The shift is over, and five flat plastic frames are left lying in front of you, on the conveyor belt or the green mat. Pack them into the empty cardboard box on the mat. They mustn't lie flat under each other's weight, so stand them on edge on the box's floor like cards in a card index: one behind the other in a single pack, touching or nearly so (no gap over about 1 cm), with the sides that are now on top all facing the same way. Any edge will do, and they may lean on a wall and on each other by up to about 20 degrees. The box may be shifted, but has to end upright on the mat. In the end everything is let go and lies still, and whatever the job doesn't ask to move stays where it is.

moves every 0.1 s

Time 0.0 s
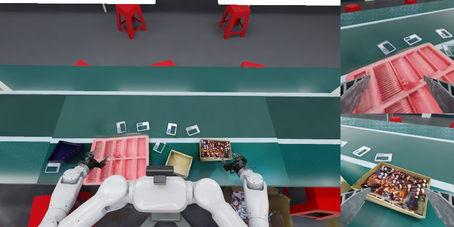C562 R594795334472558576594500535082e589726219 L392796337530560574592502461083e387711228

R490500502498495492500
R480501504495490485500
R465499508496483479500
R456499510498478474500
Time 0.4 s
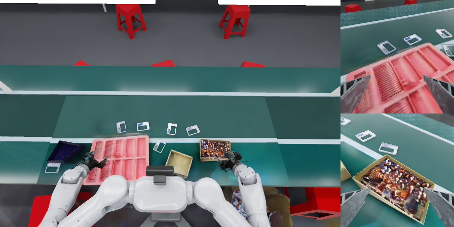C562 R585796337476569568584479550082e593723222 L392796337530560574592502461083e387711228

R450499510498474474500
R449499510498473476500
R449499510499472477500
R448499510500470478500
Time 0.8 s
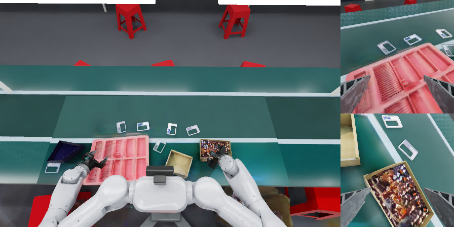C562 R567796342481580557547456577082e602719236 L392796337530560574592502461083e387711228

R447500510499469479500
R447500510499469480500
R444501511500468480500
R442503512500469480500
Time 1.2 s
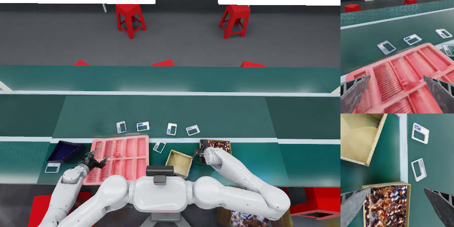C562 R548797347486587547495452588082e610720266 L392796337530560574592502461083e387711228

R435506512500469480500
R431508512500468480500
R428511514500468480500
R427515515501470480500
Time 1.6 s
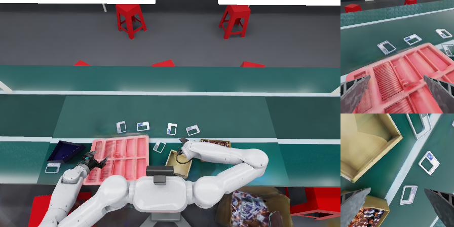C562 R524802353495591541447463576082e600724308 L392796337530560574592502461083e387711228

R428518515501473481500
R430520514501475481500
R432523514500478482500
R433527513499480482500e404506536
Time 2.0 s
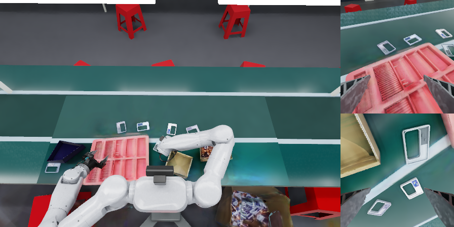C562 R498811361508592539418483555082e566724337 L392796337530560574592502461083e387711228

R439534511497484484500
R444540508496487485500
R467537502497493491500
R485531497499498498500e473511497
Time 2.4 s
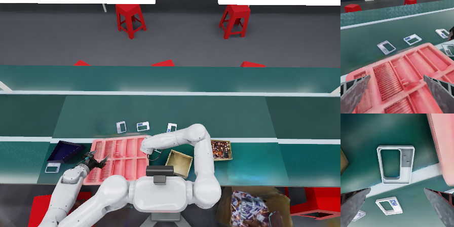C562 R481825365517591537409499542082e540730342 L392796337530560574592502461083e387711228

R498518498e489503499
R500505500
hold
hold
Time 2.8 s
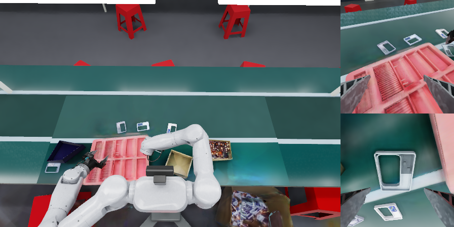C562 R481828364517591537409500542082e537731341 L392796337530560574592502461083e387711228

hold
R501509496498500501500
R501517492495500502500
R503521493496501501500
R502520497
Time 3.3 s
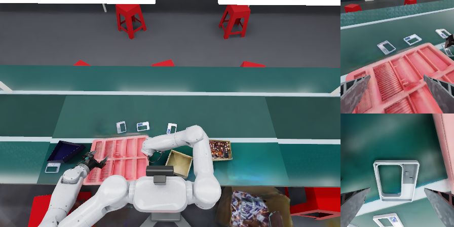C562 R481834363515593533410499543082e538734341 L392796337530560574592502461083e387711228

R501516498
R500511498
R500507499
R500505500
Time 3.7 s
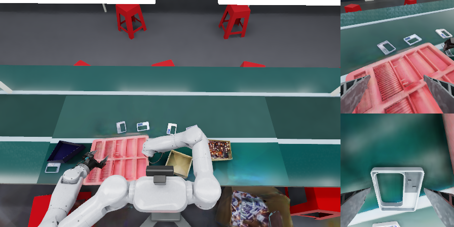C562 R481838362515593533410500543082e537737340 L392796337530560574592502461083e387711228

R500503500499499500472
R500501500499499500472
R500500500500500500484
R500500500500500500487
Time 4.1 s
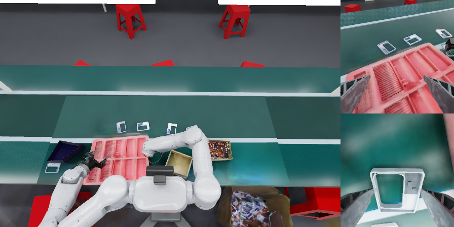C562 R481838362515593533409500542067e538737340 L392796337530560574592502461083e387711228

R500500500500500500487
R500500499500500500487
R501492498499500500490 L501500508502504509500
R502484497498500501490 L502500516503509518500
R505470494494500503490 L508498525504514524500
R510460490490499504490 L508499530504517529500
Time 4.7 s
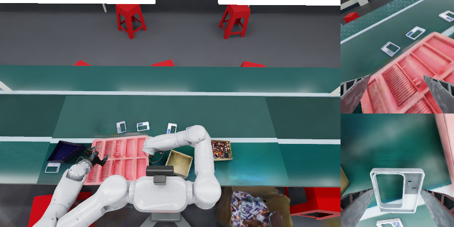C562 R483831358513596525409501541067e543733341 L393796345522564574581531450083e384711232

R514456489488499506490 L510499532503519530500
R517457487486499507490 L509499532502519530500
R520461485484499508490e543475496 L509500532501520529500
R521464484482500508490e542477492 L510502532500520529500
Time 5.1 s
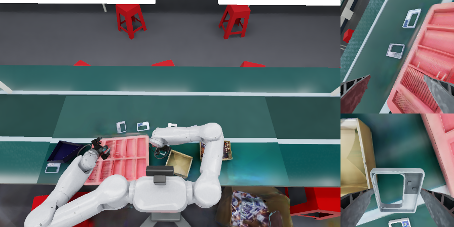C562 R488817351503600505408501539067e558724340 L395796356513568572547559435083e378712243

R522469485483500507490 L509506532499521529500
R521475483483500507490 L511508532498522528500
R521486481482499507490 L508512533497521527500
R520493481482499508490 L509515533496522527500
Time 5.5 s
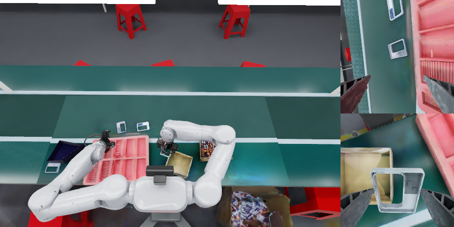C562 R496806341490596475407500536067e573722335 L397800370502574568489567427083e372716262

R521498480481500507490e521500490 L509518533495523527500
R521499480481500506490e517499491 L509519533494523526500
R522501482482500505490 L509522533493523525500
R521503481481500506490 L509523533492524524500
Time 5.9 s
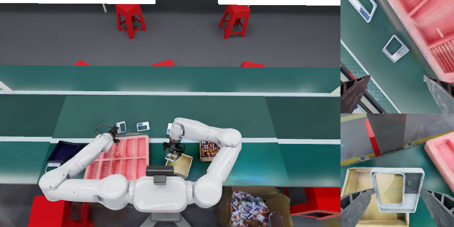C562 R504805331481584449406499534067e579724331 L400809383494578562440547435083e372723281

R522512479480499506490 L509526533491525523500
R521518478480499505490e501511498 L508528533491525523500
R519525479482500504490e494510502 L508532532491525522500
R517528484486499503490 L508534532490525521500
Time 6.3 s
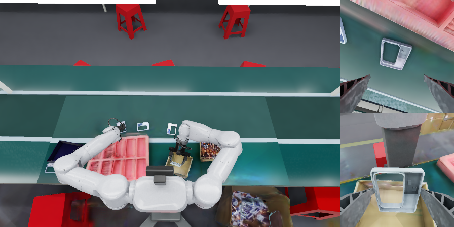C562 R512813323475565428405499532067e580729330 L403821396488582555409513460083e378730299

R509524490491499502490 L505530523492517515500
R503519494496500500490 L505525516496510509500
R500509497e492499505 L502515506498505504500
R501503499e495495504 L502507500
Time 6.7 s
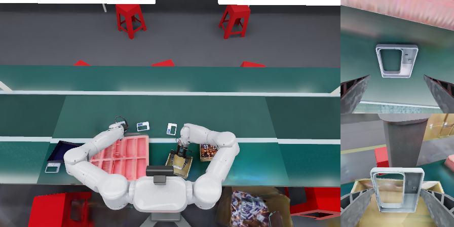C562 R514819320474560424405500532067e577733331 L404829402485584553404500473083e383734309

hold
hold
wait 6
R497506492497501501490 L500508503
R495511485494503502490 L499516505
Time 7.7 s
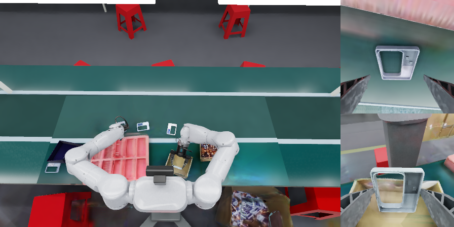C562 R513820319473559424406500533067e577733331 L405831402486584553404500473083e384735310

R495511482495503502490 L499518504
R496509485497502501490 L499517502
R498506490e496499502 L500512501
R499505492e496497503 L500509500
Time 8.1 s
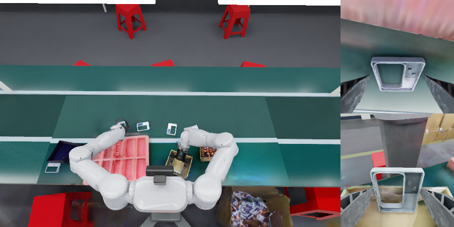C562 R511823314470555422407500536067e576736331 L405838403485584552404500473083e387738312

R499502497 L500505500
R500502499 L499504500
R501502499500500500516 L499502501500500500471
R500502499500500500516 L500500501500500500471
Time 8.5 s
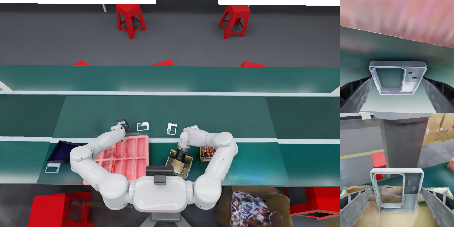C562 R511824314470555422406499535076e576736331 L404839403485584552404500473069e387738312

R500501499500500500512 L500500500500500500483
L500500500500500500487
L500500500500500500487
L500500500500500500487
hold
R503495507 L508488494497501499490
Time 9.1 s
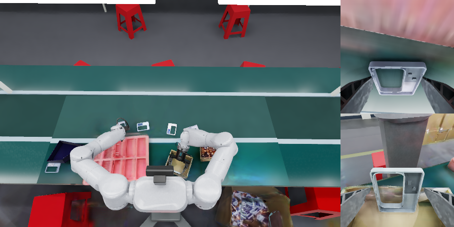C562 R511823314470555422406500535082e576735331 L405839402486585551404500473067e387738312

R507489515501500499500 L517476489495503499490
R514483528506499498500 L532465482492505497490
R518479536509499498500 L544463474488507496490
R522478539512499497500 L550463473487509496490
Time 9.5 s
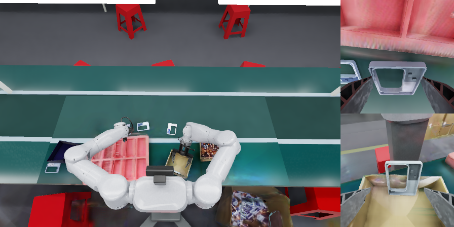C562 R518817324474562426406500533082e578728331 L419827391492593536402499481067e385732311

R525478538514499496500e510464498 L551466472486508496490
R528482538517498496500e511464495 L552468471486508497490
R531486539519497495500 L555470471486510497490
R531490537518498495500 L555473470486510497490
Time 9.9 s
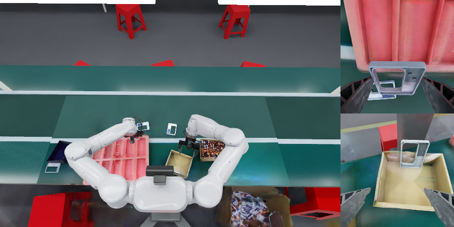C562 R531812339482580442404500530082e584717328 L440816375499599513400500493067e388727316

R531495537518498495500 L555475470485509498490
R531497537519498496500 L556478469485509499490
R530497537519498496500 L556480469485510500490
R530497537518498496500e514491486 L556483467484510500490
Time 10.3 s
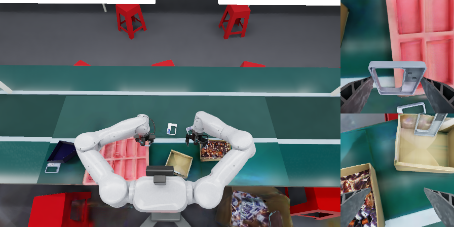C562 R545812354492594466403501525082e590713322 L462808359499599487400500505067e399724328

R529497537518498497500 L556486468484510501490e546479535
R531498536518498497500 L556492467484510502490e554477534
R531498536519498497500 L553495468485510503490
R530498536519498497500 L554498466484510503490
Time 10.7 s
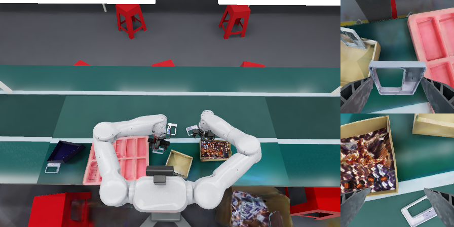C562 R559812369499600492402501521082e596712316 L485805343493593463402500519067e421719339

R530498535518499498500 L556500464484510503490e570497519
R530498535518499498500 L557501463484510504490e577497513
R531499534518498498500 L554501467485510506490
R528500530516498498500 L547517471487508505490
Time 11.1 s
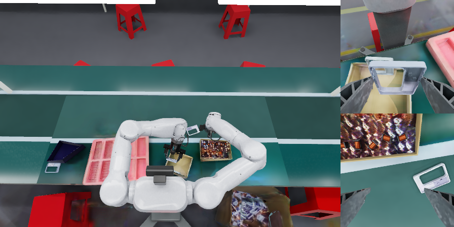C562 R572811384504598520401500517082e600714310 L507805327481580443405500532067e450722342

R526500526515499499500 L540532475489506503490e568522488
R519500519511500499500 L520534486494503502490e545514489
R515500512506500499500 L504532499
R507500507503500500500 L498518502
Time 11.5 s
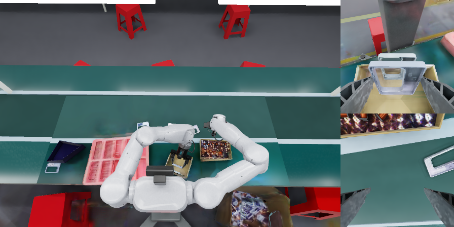C562 R579811391505594533401500515082e603715306 L514818322477575438407500535067e466729339

R503500502 L500505499
hold
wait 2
L498508495498500501490
L496516489495499502490
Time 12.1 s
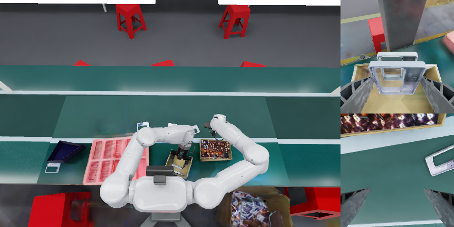C562 R579811391505594534401500516082e603715306 L514820320477574437406500535067e467731338

L495516487495499502490
L496512489497500501490
L497507492e504498499
L498505493e504494500
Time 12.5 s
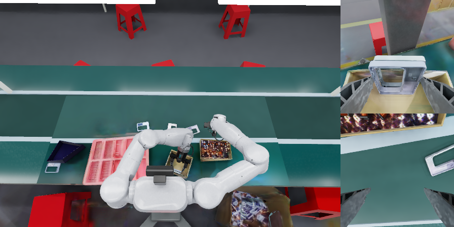C562 R579811391505594534401500516082e603715306 L512824316476571433406501534067e468734337

L497503499
L498503500
L499502500500500500516
L499501500500500500516
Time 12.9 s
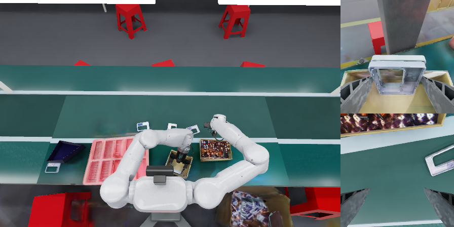C562 R579811391505594534401500516082e603715306 L512825316476571434406500535076e468734337

L499500500500500500511
hold
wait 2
L498489516502500500500
L498479530504501499500
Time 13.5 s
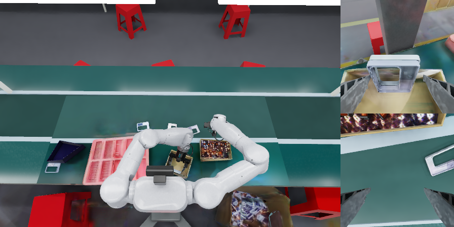C562 R579811391505594534401500516082e602715307 L511823319475572435407500536081e467731338

R483500501502500500500 L488471545511501496500
R466500502503500499500 L476468550516502494500
R443500502503498500500 L462473552519502493500
R433500503505498500500 L456481549521503492500
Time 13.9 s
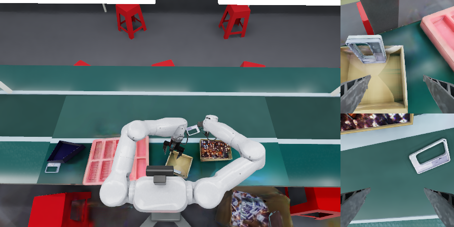C562 R565810394507592539402500518082e598715312 L501813340481588456408500540081e452716342

R428501502505497499500 L452489548521503492500e438470500
R428502501504497499500 L454495547521503491500
R427502502505497499500 L453498547521502490500
R427503502505497499500 L453498546520502489500
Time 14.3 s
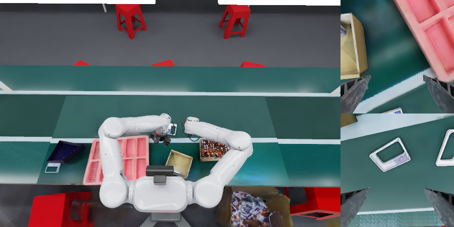C562 R537810396509588546402500518082e586717326 L482811363493599488411499546081e426710340

R428513500504497500500 L453498546520502489500
R431521501505498500500 L454499544520502489500
R438533500504498499500 L454500543519501489500
R442540500503497499500 L454500543519501489500
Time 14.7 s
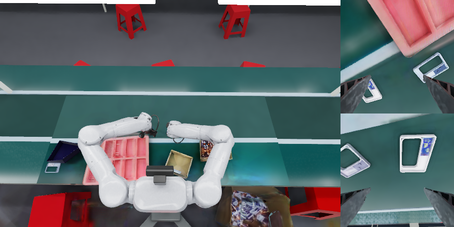C562 R512820399509585553402500517082e568725337 L464811384509598518414499550081e402714330

R462536498 L464500532514501491500e470504475
R478530497501498499500 L474501521509500493500e483498484
R492516499 L486500512505500498500
R496506498 L494500503
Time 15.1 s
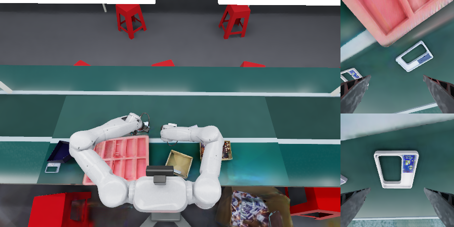C562 R504829399509584554401500516082e558732339 L455811392517594529414500551081e394715324

hold
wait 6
R501512498
R502524496
R502525494
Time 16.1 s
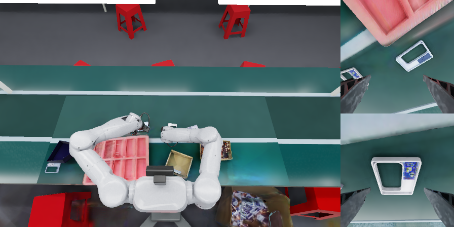C562 R505833399509583554401500515082e557734339 L455811392517594529414500551081e394715324

R500519496
R499512499
R500508499
R500504499500500501472
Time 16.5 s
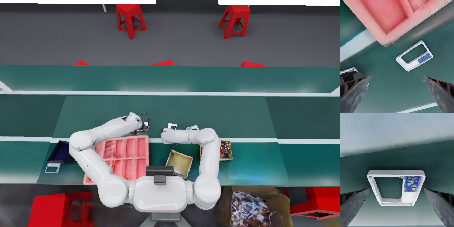C562 R504839398508584554401500515076e555738339 L455811392517594529414500551081e394715324

R500502499500500501472
R501501499500500500484
R501501499500500500487
R501501499500500500487
R501501499499500500487
R502486494497501500490 L498500502501504499500
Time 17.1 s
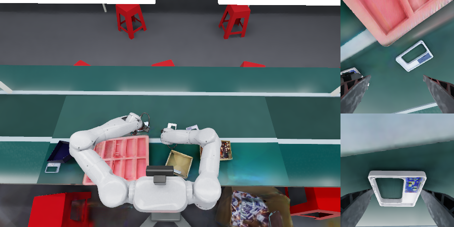C562 R505839397508584553401500516067e557737338 L456811392518594529415500553081e394714324

R503471488494501500490 L497500504502508498500
R502452479489502502490 L491501508504511498500e496494496
R505443469483503504490 L489501510505515497500e496494496
R507443463480504505490 L487500511504517497500
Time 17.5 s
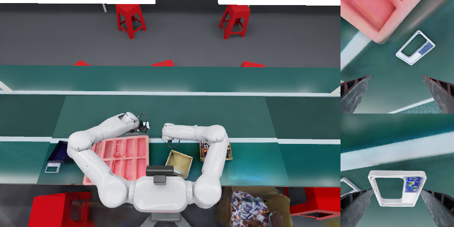C562 R506822383507595532402501519067e565726338 L455811395529591529428500570081e393713323

R510447460478505505490 L487501511504517496500
R510458454476505506490 L487500512505517496500
R510467451475505506490 L487501511504517496500
R511483448474505507490 L488505511503517495500
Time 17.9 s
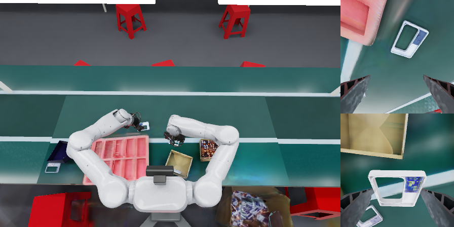C562 R509808360499600493403500526067e576720333 L451810400544587525450500587081e394714323

R510492449474505508490e519495489 L489510510503517495500
R512501446473506507490e518499490 L488523509502517496500
R513504448474506507490 L489532510502518496500
R513517447474505508490 L491538507501514497500
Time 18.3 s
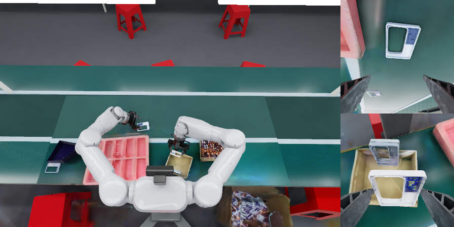C562 R512808337484588456405499533067e583722329 L448818404556582515475500597081e401722329

R512530447475505507490 L492539506500510498500
R508532464483504504490e502519497 L496530503500506499500
R505528481491502503490e496512501 L498523501
R501514494496501501490 L500511499
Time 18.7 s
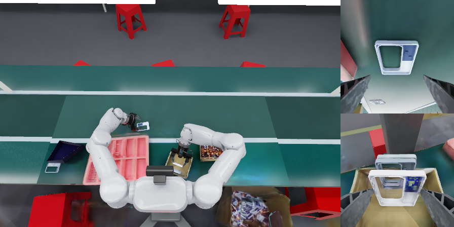C562 R515819324476576439407500537067e584729327 L447829405557581511482500598081e408732333

R500504498 L500504499
hold
hold
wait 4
R497504495498499502490 L501508500
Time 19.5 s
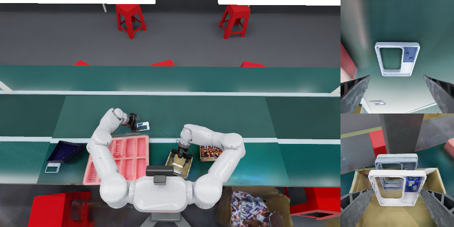C562 R515820323476575438407500537067e584730327 L447830405558581511482500598081e409734333

R495509488495498503490 L502517500
R495510486495498502490 L502520498
R497508487497499501490 L501517499
R498505491 L500512500
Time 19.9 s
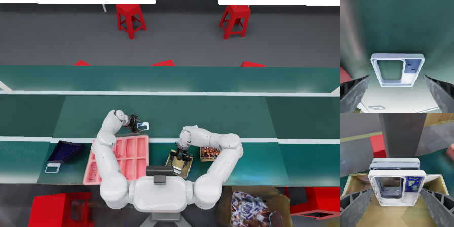C562 R513823319474571435406499535067e582733328 L447836405558581511482500598081e413739333

R499504493 L500509500
R500504496 L500506500
R500504497 L500504500
R500503498500500500516 L500502500500500499472
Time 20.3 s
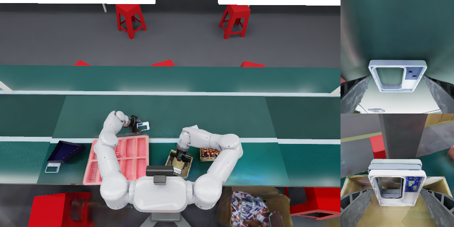C562 R512824318474571434406499535069e582733328 L447838405558581511482500598075e415742333

R501502499500500500516 L500501500500500499472
R501501499500500500512 L500501500500500500484
L500501500500500500487
L500501500500500500487
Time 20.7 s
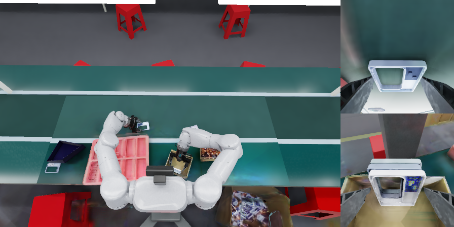C562 R512824318474571434406499535082e582734328 L447839405558581511482500598067e415742333

L500501500500500500487
hold
R505493509 L505487494499498503490
R509486519502500500500 L510474489499495506490
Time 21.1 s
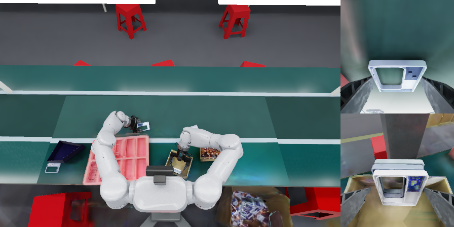C562 R514823319475571434406499535082e582732327 L449836404555583512479500598067e411737333

R517479535507501498500 L521461478497493508490
R512485525506501498500e505480500 L515471482498495507490
R514483529507502498500e506477499 L523467476497494509490
R526480535511502496500 L527465466494487515490
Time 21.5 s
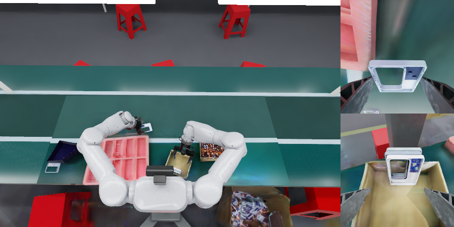C562 R521816330477578441407500536082e585725326 L456824394538591514465500594067e402718330

R532477544517503495500 L542457459493488515490
R536484543518504494500 L543462457492487516490
R536490543518504493500 L545466457491487516490e526474514
R537495543518504493500e513483487 L548472454489487515490e544472522
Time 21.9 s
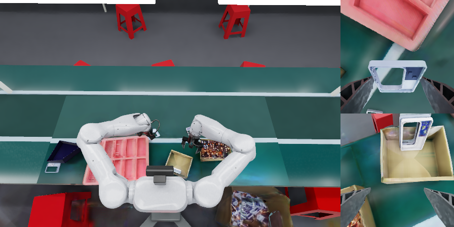C562 R537812348484592464408500540082e593717320 L471811376513599507444501583067e408706332

R536497542519504493500e512486487 L545476454488486518490
R538497542519504492500 L548484449484484519490e587460522
R537497541518503493500 L553488443481483521490e608459516
R537498541517503493500 L554492441480481523490e618468506
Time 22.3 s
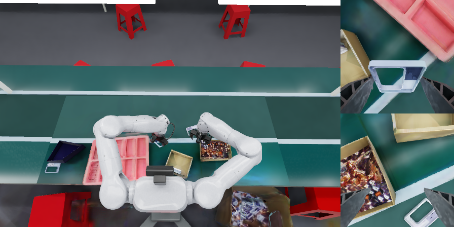C562 R553812365495599491410500543082e597714315 L487806358494599488429504570067e433696338

R537498541517504492500 L556495439479479522490e619483496
R538498542518504492500 L559500437477478521490e612501490
R538498541517504492500 L562503437476478519490e602519485
R537498538516504492500 L562516439476479515490e584542488
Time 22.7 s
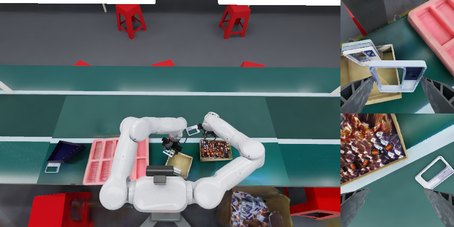C562 R570811382509598516412500547082e599714312 L502806338479590461413501549067e463697336

R534498536515504493500 L561529441476480512490e567563491
R525500525511503495500 L543536459483488507490e539562497
R517501516507502496500 L523537479492496503490e516553500
R508501508503501498500 L508521494
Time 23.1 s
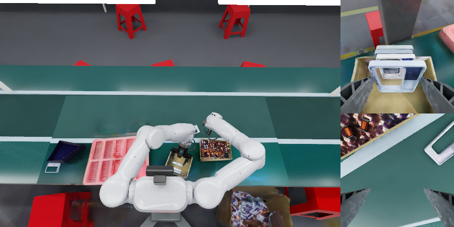C562 R579811391517594529414500550082e600715311 L515818325477579443407500537067e477715334

R503500502 L503505499
hold
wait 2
L499508496497499500490
L498516492494499501490
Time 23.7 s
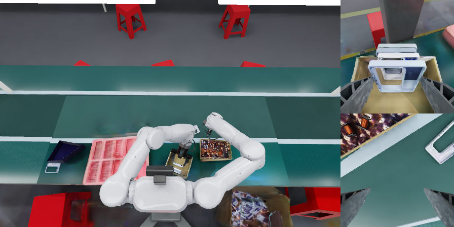C562 R579811391517594530414500551082e600715311 L515820324478577440407501536067e477719334

L496516490494500501490
L498512490496500501490e489525503
L498507493e485520505
L502504492498498498490
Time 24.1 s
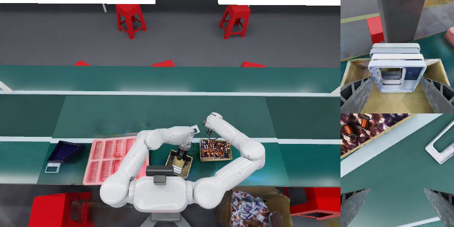C562 R579811391517594530414500551082e600715311 L514825321476574437407501536067e474728335

L500503496
L499503499
L500502500500500500516e494509501
L500501501500500500516e494508501
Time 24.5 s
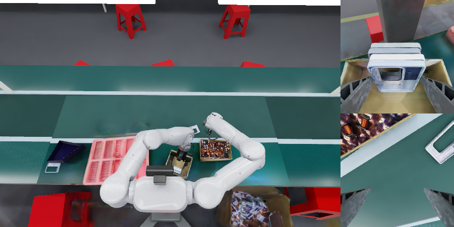C562 R579811391517594530414500551082e600715311 L513826321476574438407500537071e473729336

L502499499499499499511
hold
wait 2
L500489512505499499500
L500479524510499497500
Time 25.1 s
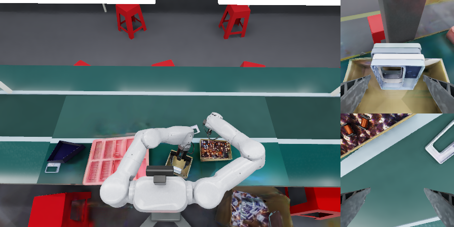C562 R579811391517594530414500551082e599715312 L514823323479577440406501535081e469725337

R491500502502505499500 L491466536517500495500
R482500503503511498500 L482458539522500493500e453444511
R465501503503515498500 L470459538525500492500e438445506
R457501504505519497500 L465464532524500491500
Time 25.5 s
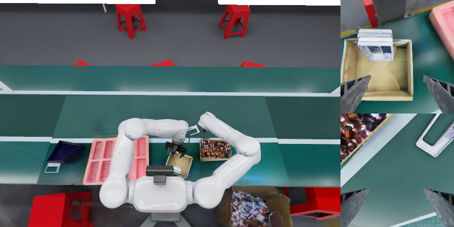C562 R572810393528591530427500568082e594716318 L506809340489594469406500535081e452705341

R452502504505520496500 L456478533523498492500
R453503503503520495500 L452491537523496492500
R453514505503520495500 L448498537516491496500
R453526505503519495500 L448499535510487498500
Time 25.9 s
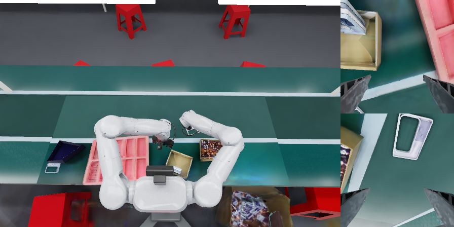C562 R556813396544586524453499588082e577720332 L488805356500600497404500527081e429695337

R461538502502515495500 L449500537506483499500
R467544501501512496500 L451500535501480500500
R479537498499507498500e461523509 L463500529500484500500
R487527497499503500500e476514504 L474500521500488500500
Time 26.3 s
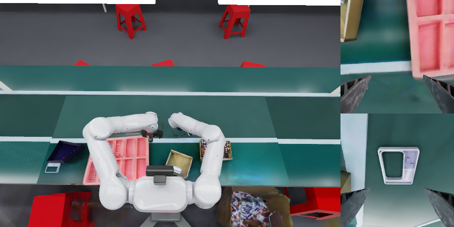C562 R546827397551584518467500594082e559730339 L472805370501600500400501504081e418695334

R497512501 L487501509500494500500
R498506499 L495501502
R498502499 L499501499
R499502499
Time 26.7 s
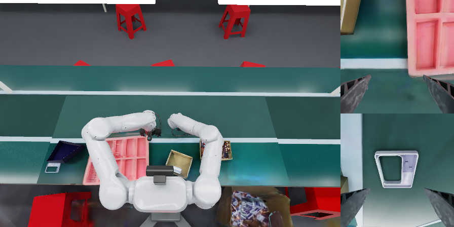C562 R546829397551584518468499595082e557732339 L470805371501600501400501501081e417696334

R499502499
R499502499
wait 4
R499512499500499500500
R498524499
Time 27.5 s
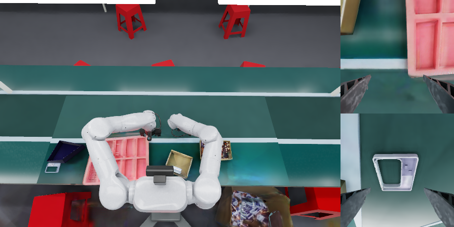C562 R545832397551584518467499594082e556734339 L469805371501600500400501501081e417696334

R499524497
R500518498
R500511500
R499508499
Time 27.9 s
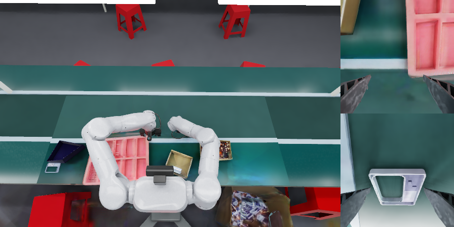C562 R545839397551584518467500594082e554738339 L469805371501600500400501501081e417696334

R499503500500499500472
R499501500500499500472
R499501499500500500484
R500501499500500500487
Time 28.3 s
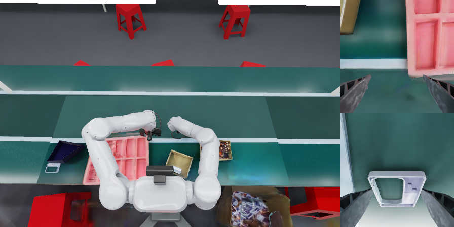C562 R545839397551584519467499594067e555738338 L469805371501600500400501501081e417696334

R500501499500500500487
R500501499500500500487
R497487493498498502490
R495472488497496505490
R492455479495491513490
R489447468493488518490
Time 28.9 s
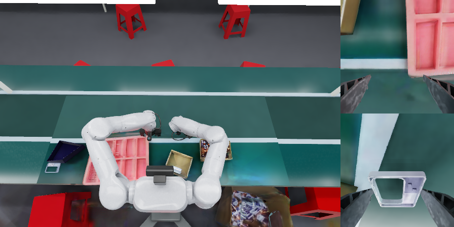C562 R540828388538591517456502590067e567729336 L469805371501600500400501501081e417696334

R489448462490487520490
R488453459488485521490
R488461459487486520490
R488467458487486518490e533484475
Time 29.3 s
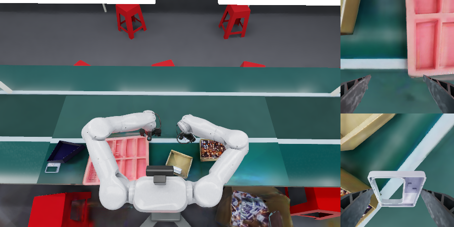C562 R532812369506600503436501577067e586719326 L469805371501600500400501501081e417696334

R487477458485486517490e524490480
R487485458484485516490
R487492458483485515490
R486497456481486514490
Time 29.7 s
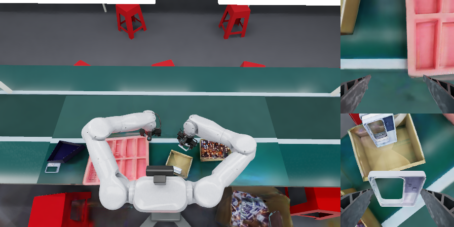C562 R525806350483596476420500560067e592718321 L469805371501600500400501501081e417696334

R486502456480486513490
R486504456480485512490
R485517457480485509490e481512517
R485530459480486507490e471518522
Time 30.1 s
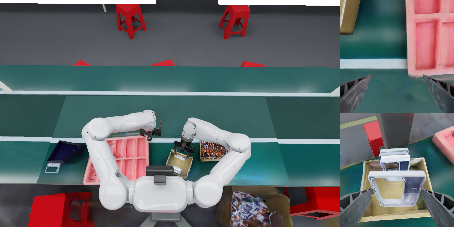C562 R518810332475580446409499541067e588723324 L469805371501600500400501501081e417696334

R493533475488491503490
R498530491496497500490
R500517499
R501506500
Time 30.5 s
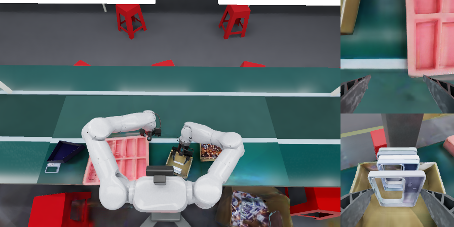C562 R516820327477575439407500536068e583729328 L469805371501600500400501501081e417696334

hold
hold
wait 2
R497505493497500501490
R494511484494500502490
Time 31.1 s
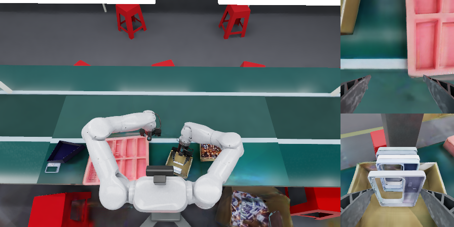C562 R516820327476575438407500536068e582730328 L469805371501600500400501501081e417696334

R495511483495500502490
R497507487
R498504494
R499503497e496498503
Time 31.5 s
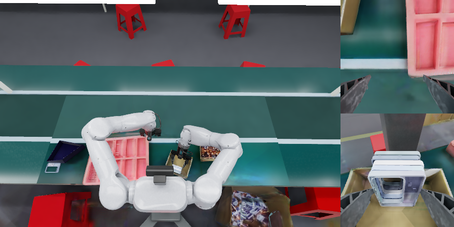C562 R514824322475571435407500536068e581733328 L469805371501600500400501501081e417696334

R500502499499500499516e496497503
R501500501499500499516
R500500501500500500512
hold
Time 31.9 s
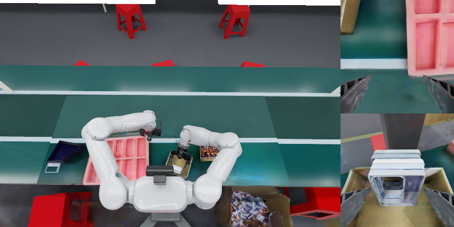C562 R514824322475571434407500536082e580732329 L469805371501600500400501501081e417696334

hold
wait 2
R504491511501500500500
R508481523502500499500
R509470533511501497500
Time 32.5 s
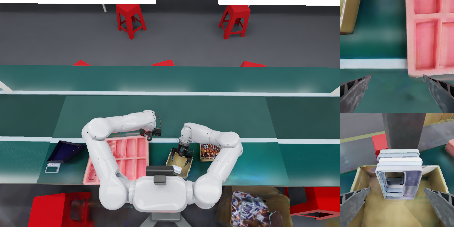C562 R517819327477573436406501535082e581728329 L469805371501600500400501501081e417696334

R509462534518501495500
R504465521517500496500e513462493
R501473509514500497500e510468493
R502486501507499498500
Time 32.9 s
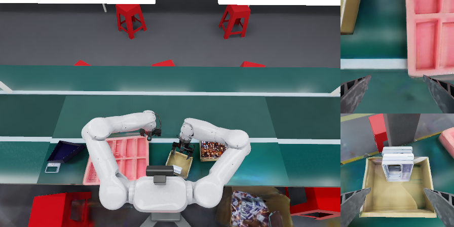C562 R518808334482586453407500536082e586716326 L469805371501600500400501501081e417696334

R501494501
hold
hold
hold
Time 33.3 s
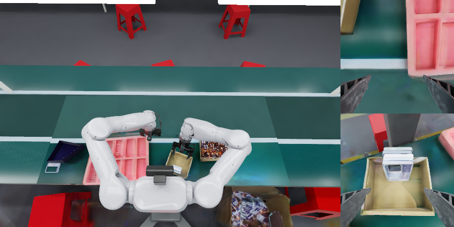C562 R519807334482587453407500536082e586715326 L469805371501600500400501501081e417696334

hold
hold
hold
hold
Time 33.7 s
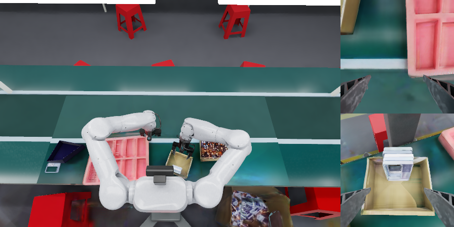C562 R519807334482587453407500536082e586715326 L469805371501600500400501501081e417696334

hold
hold
hold
hold
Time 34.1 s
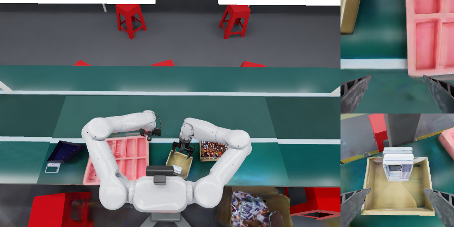C562 R519807334482587453407500535082e586715326 L469805371501600500400501501081e417696334

done
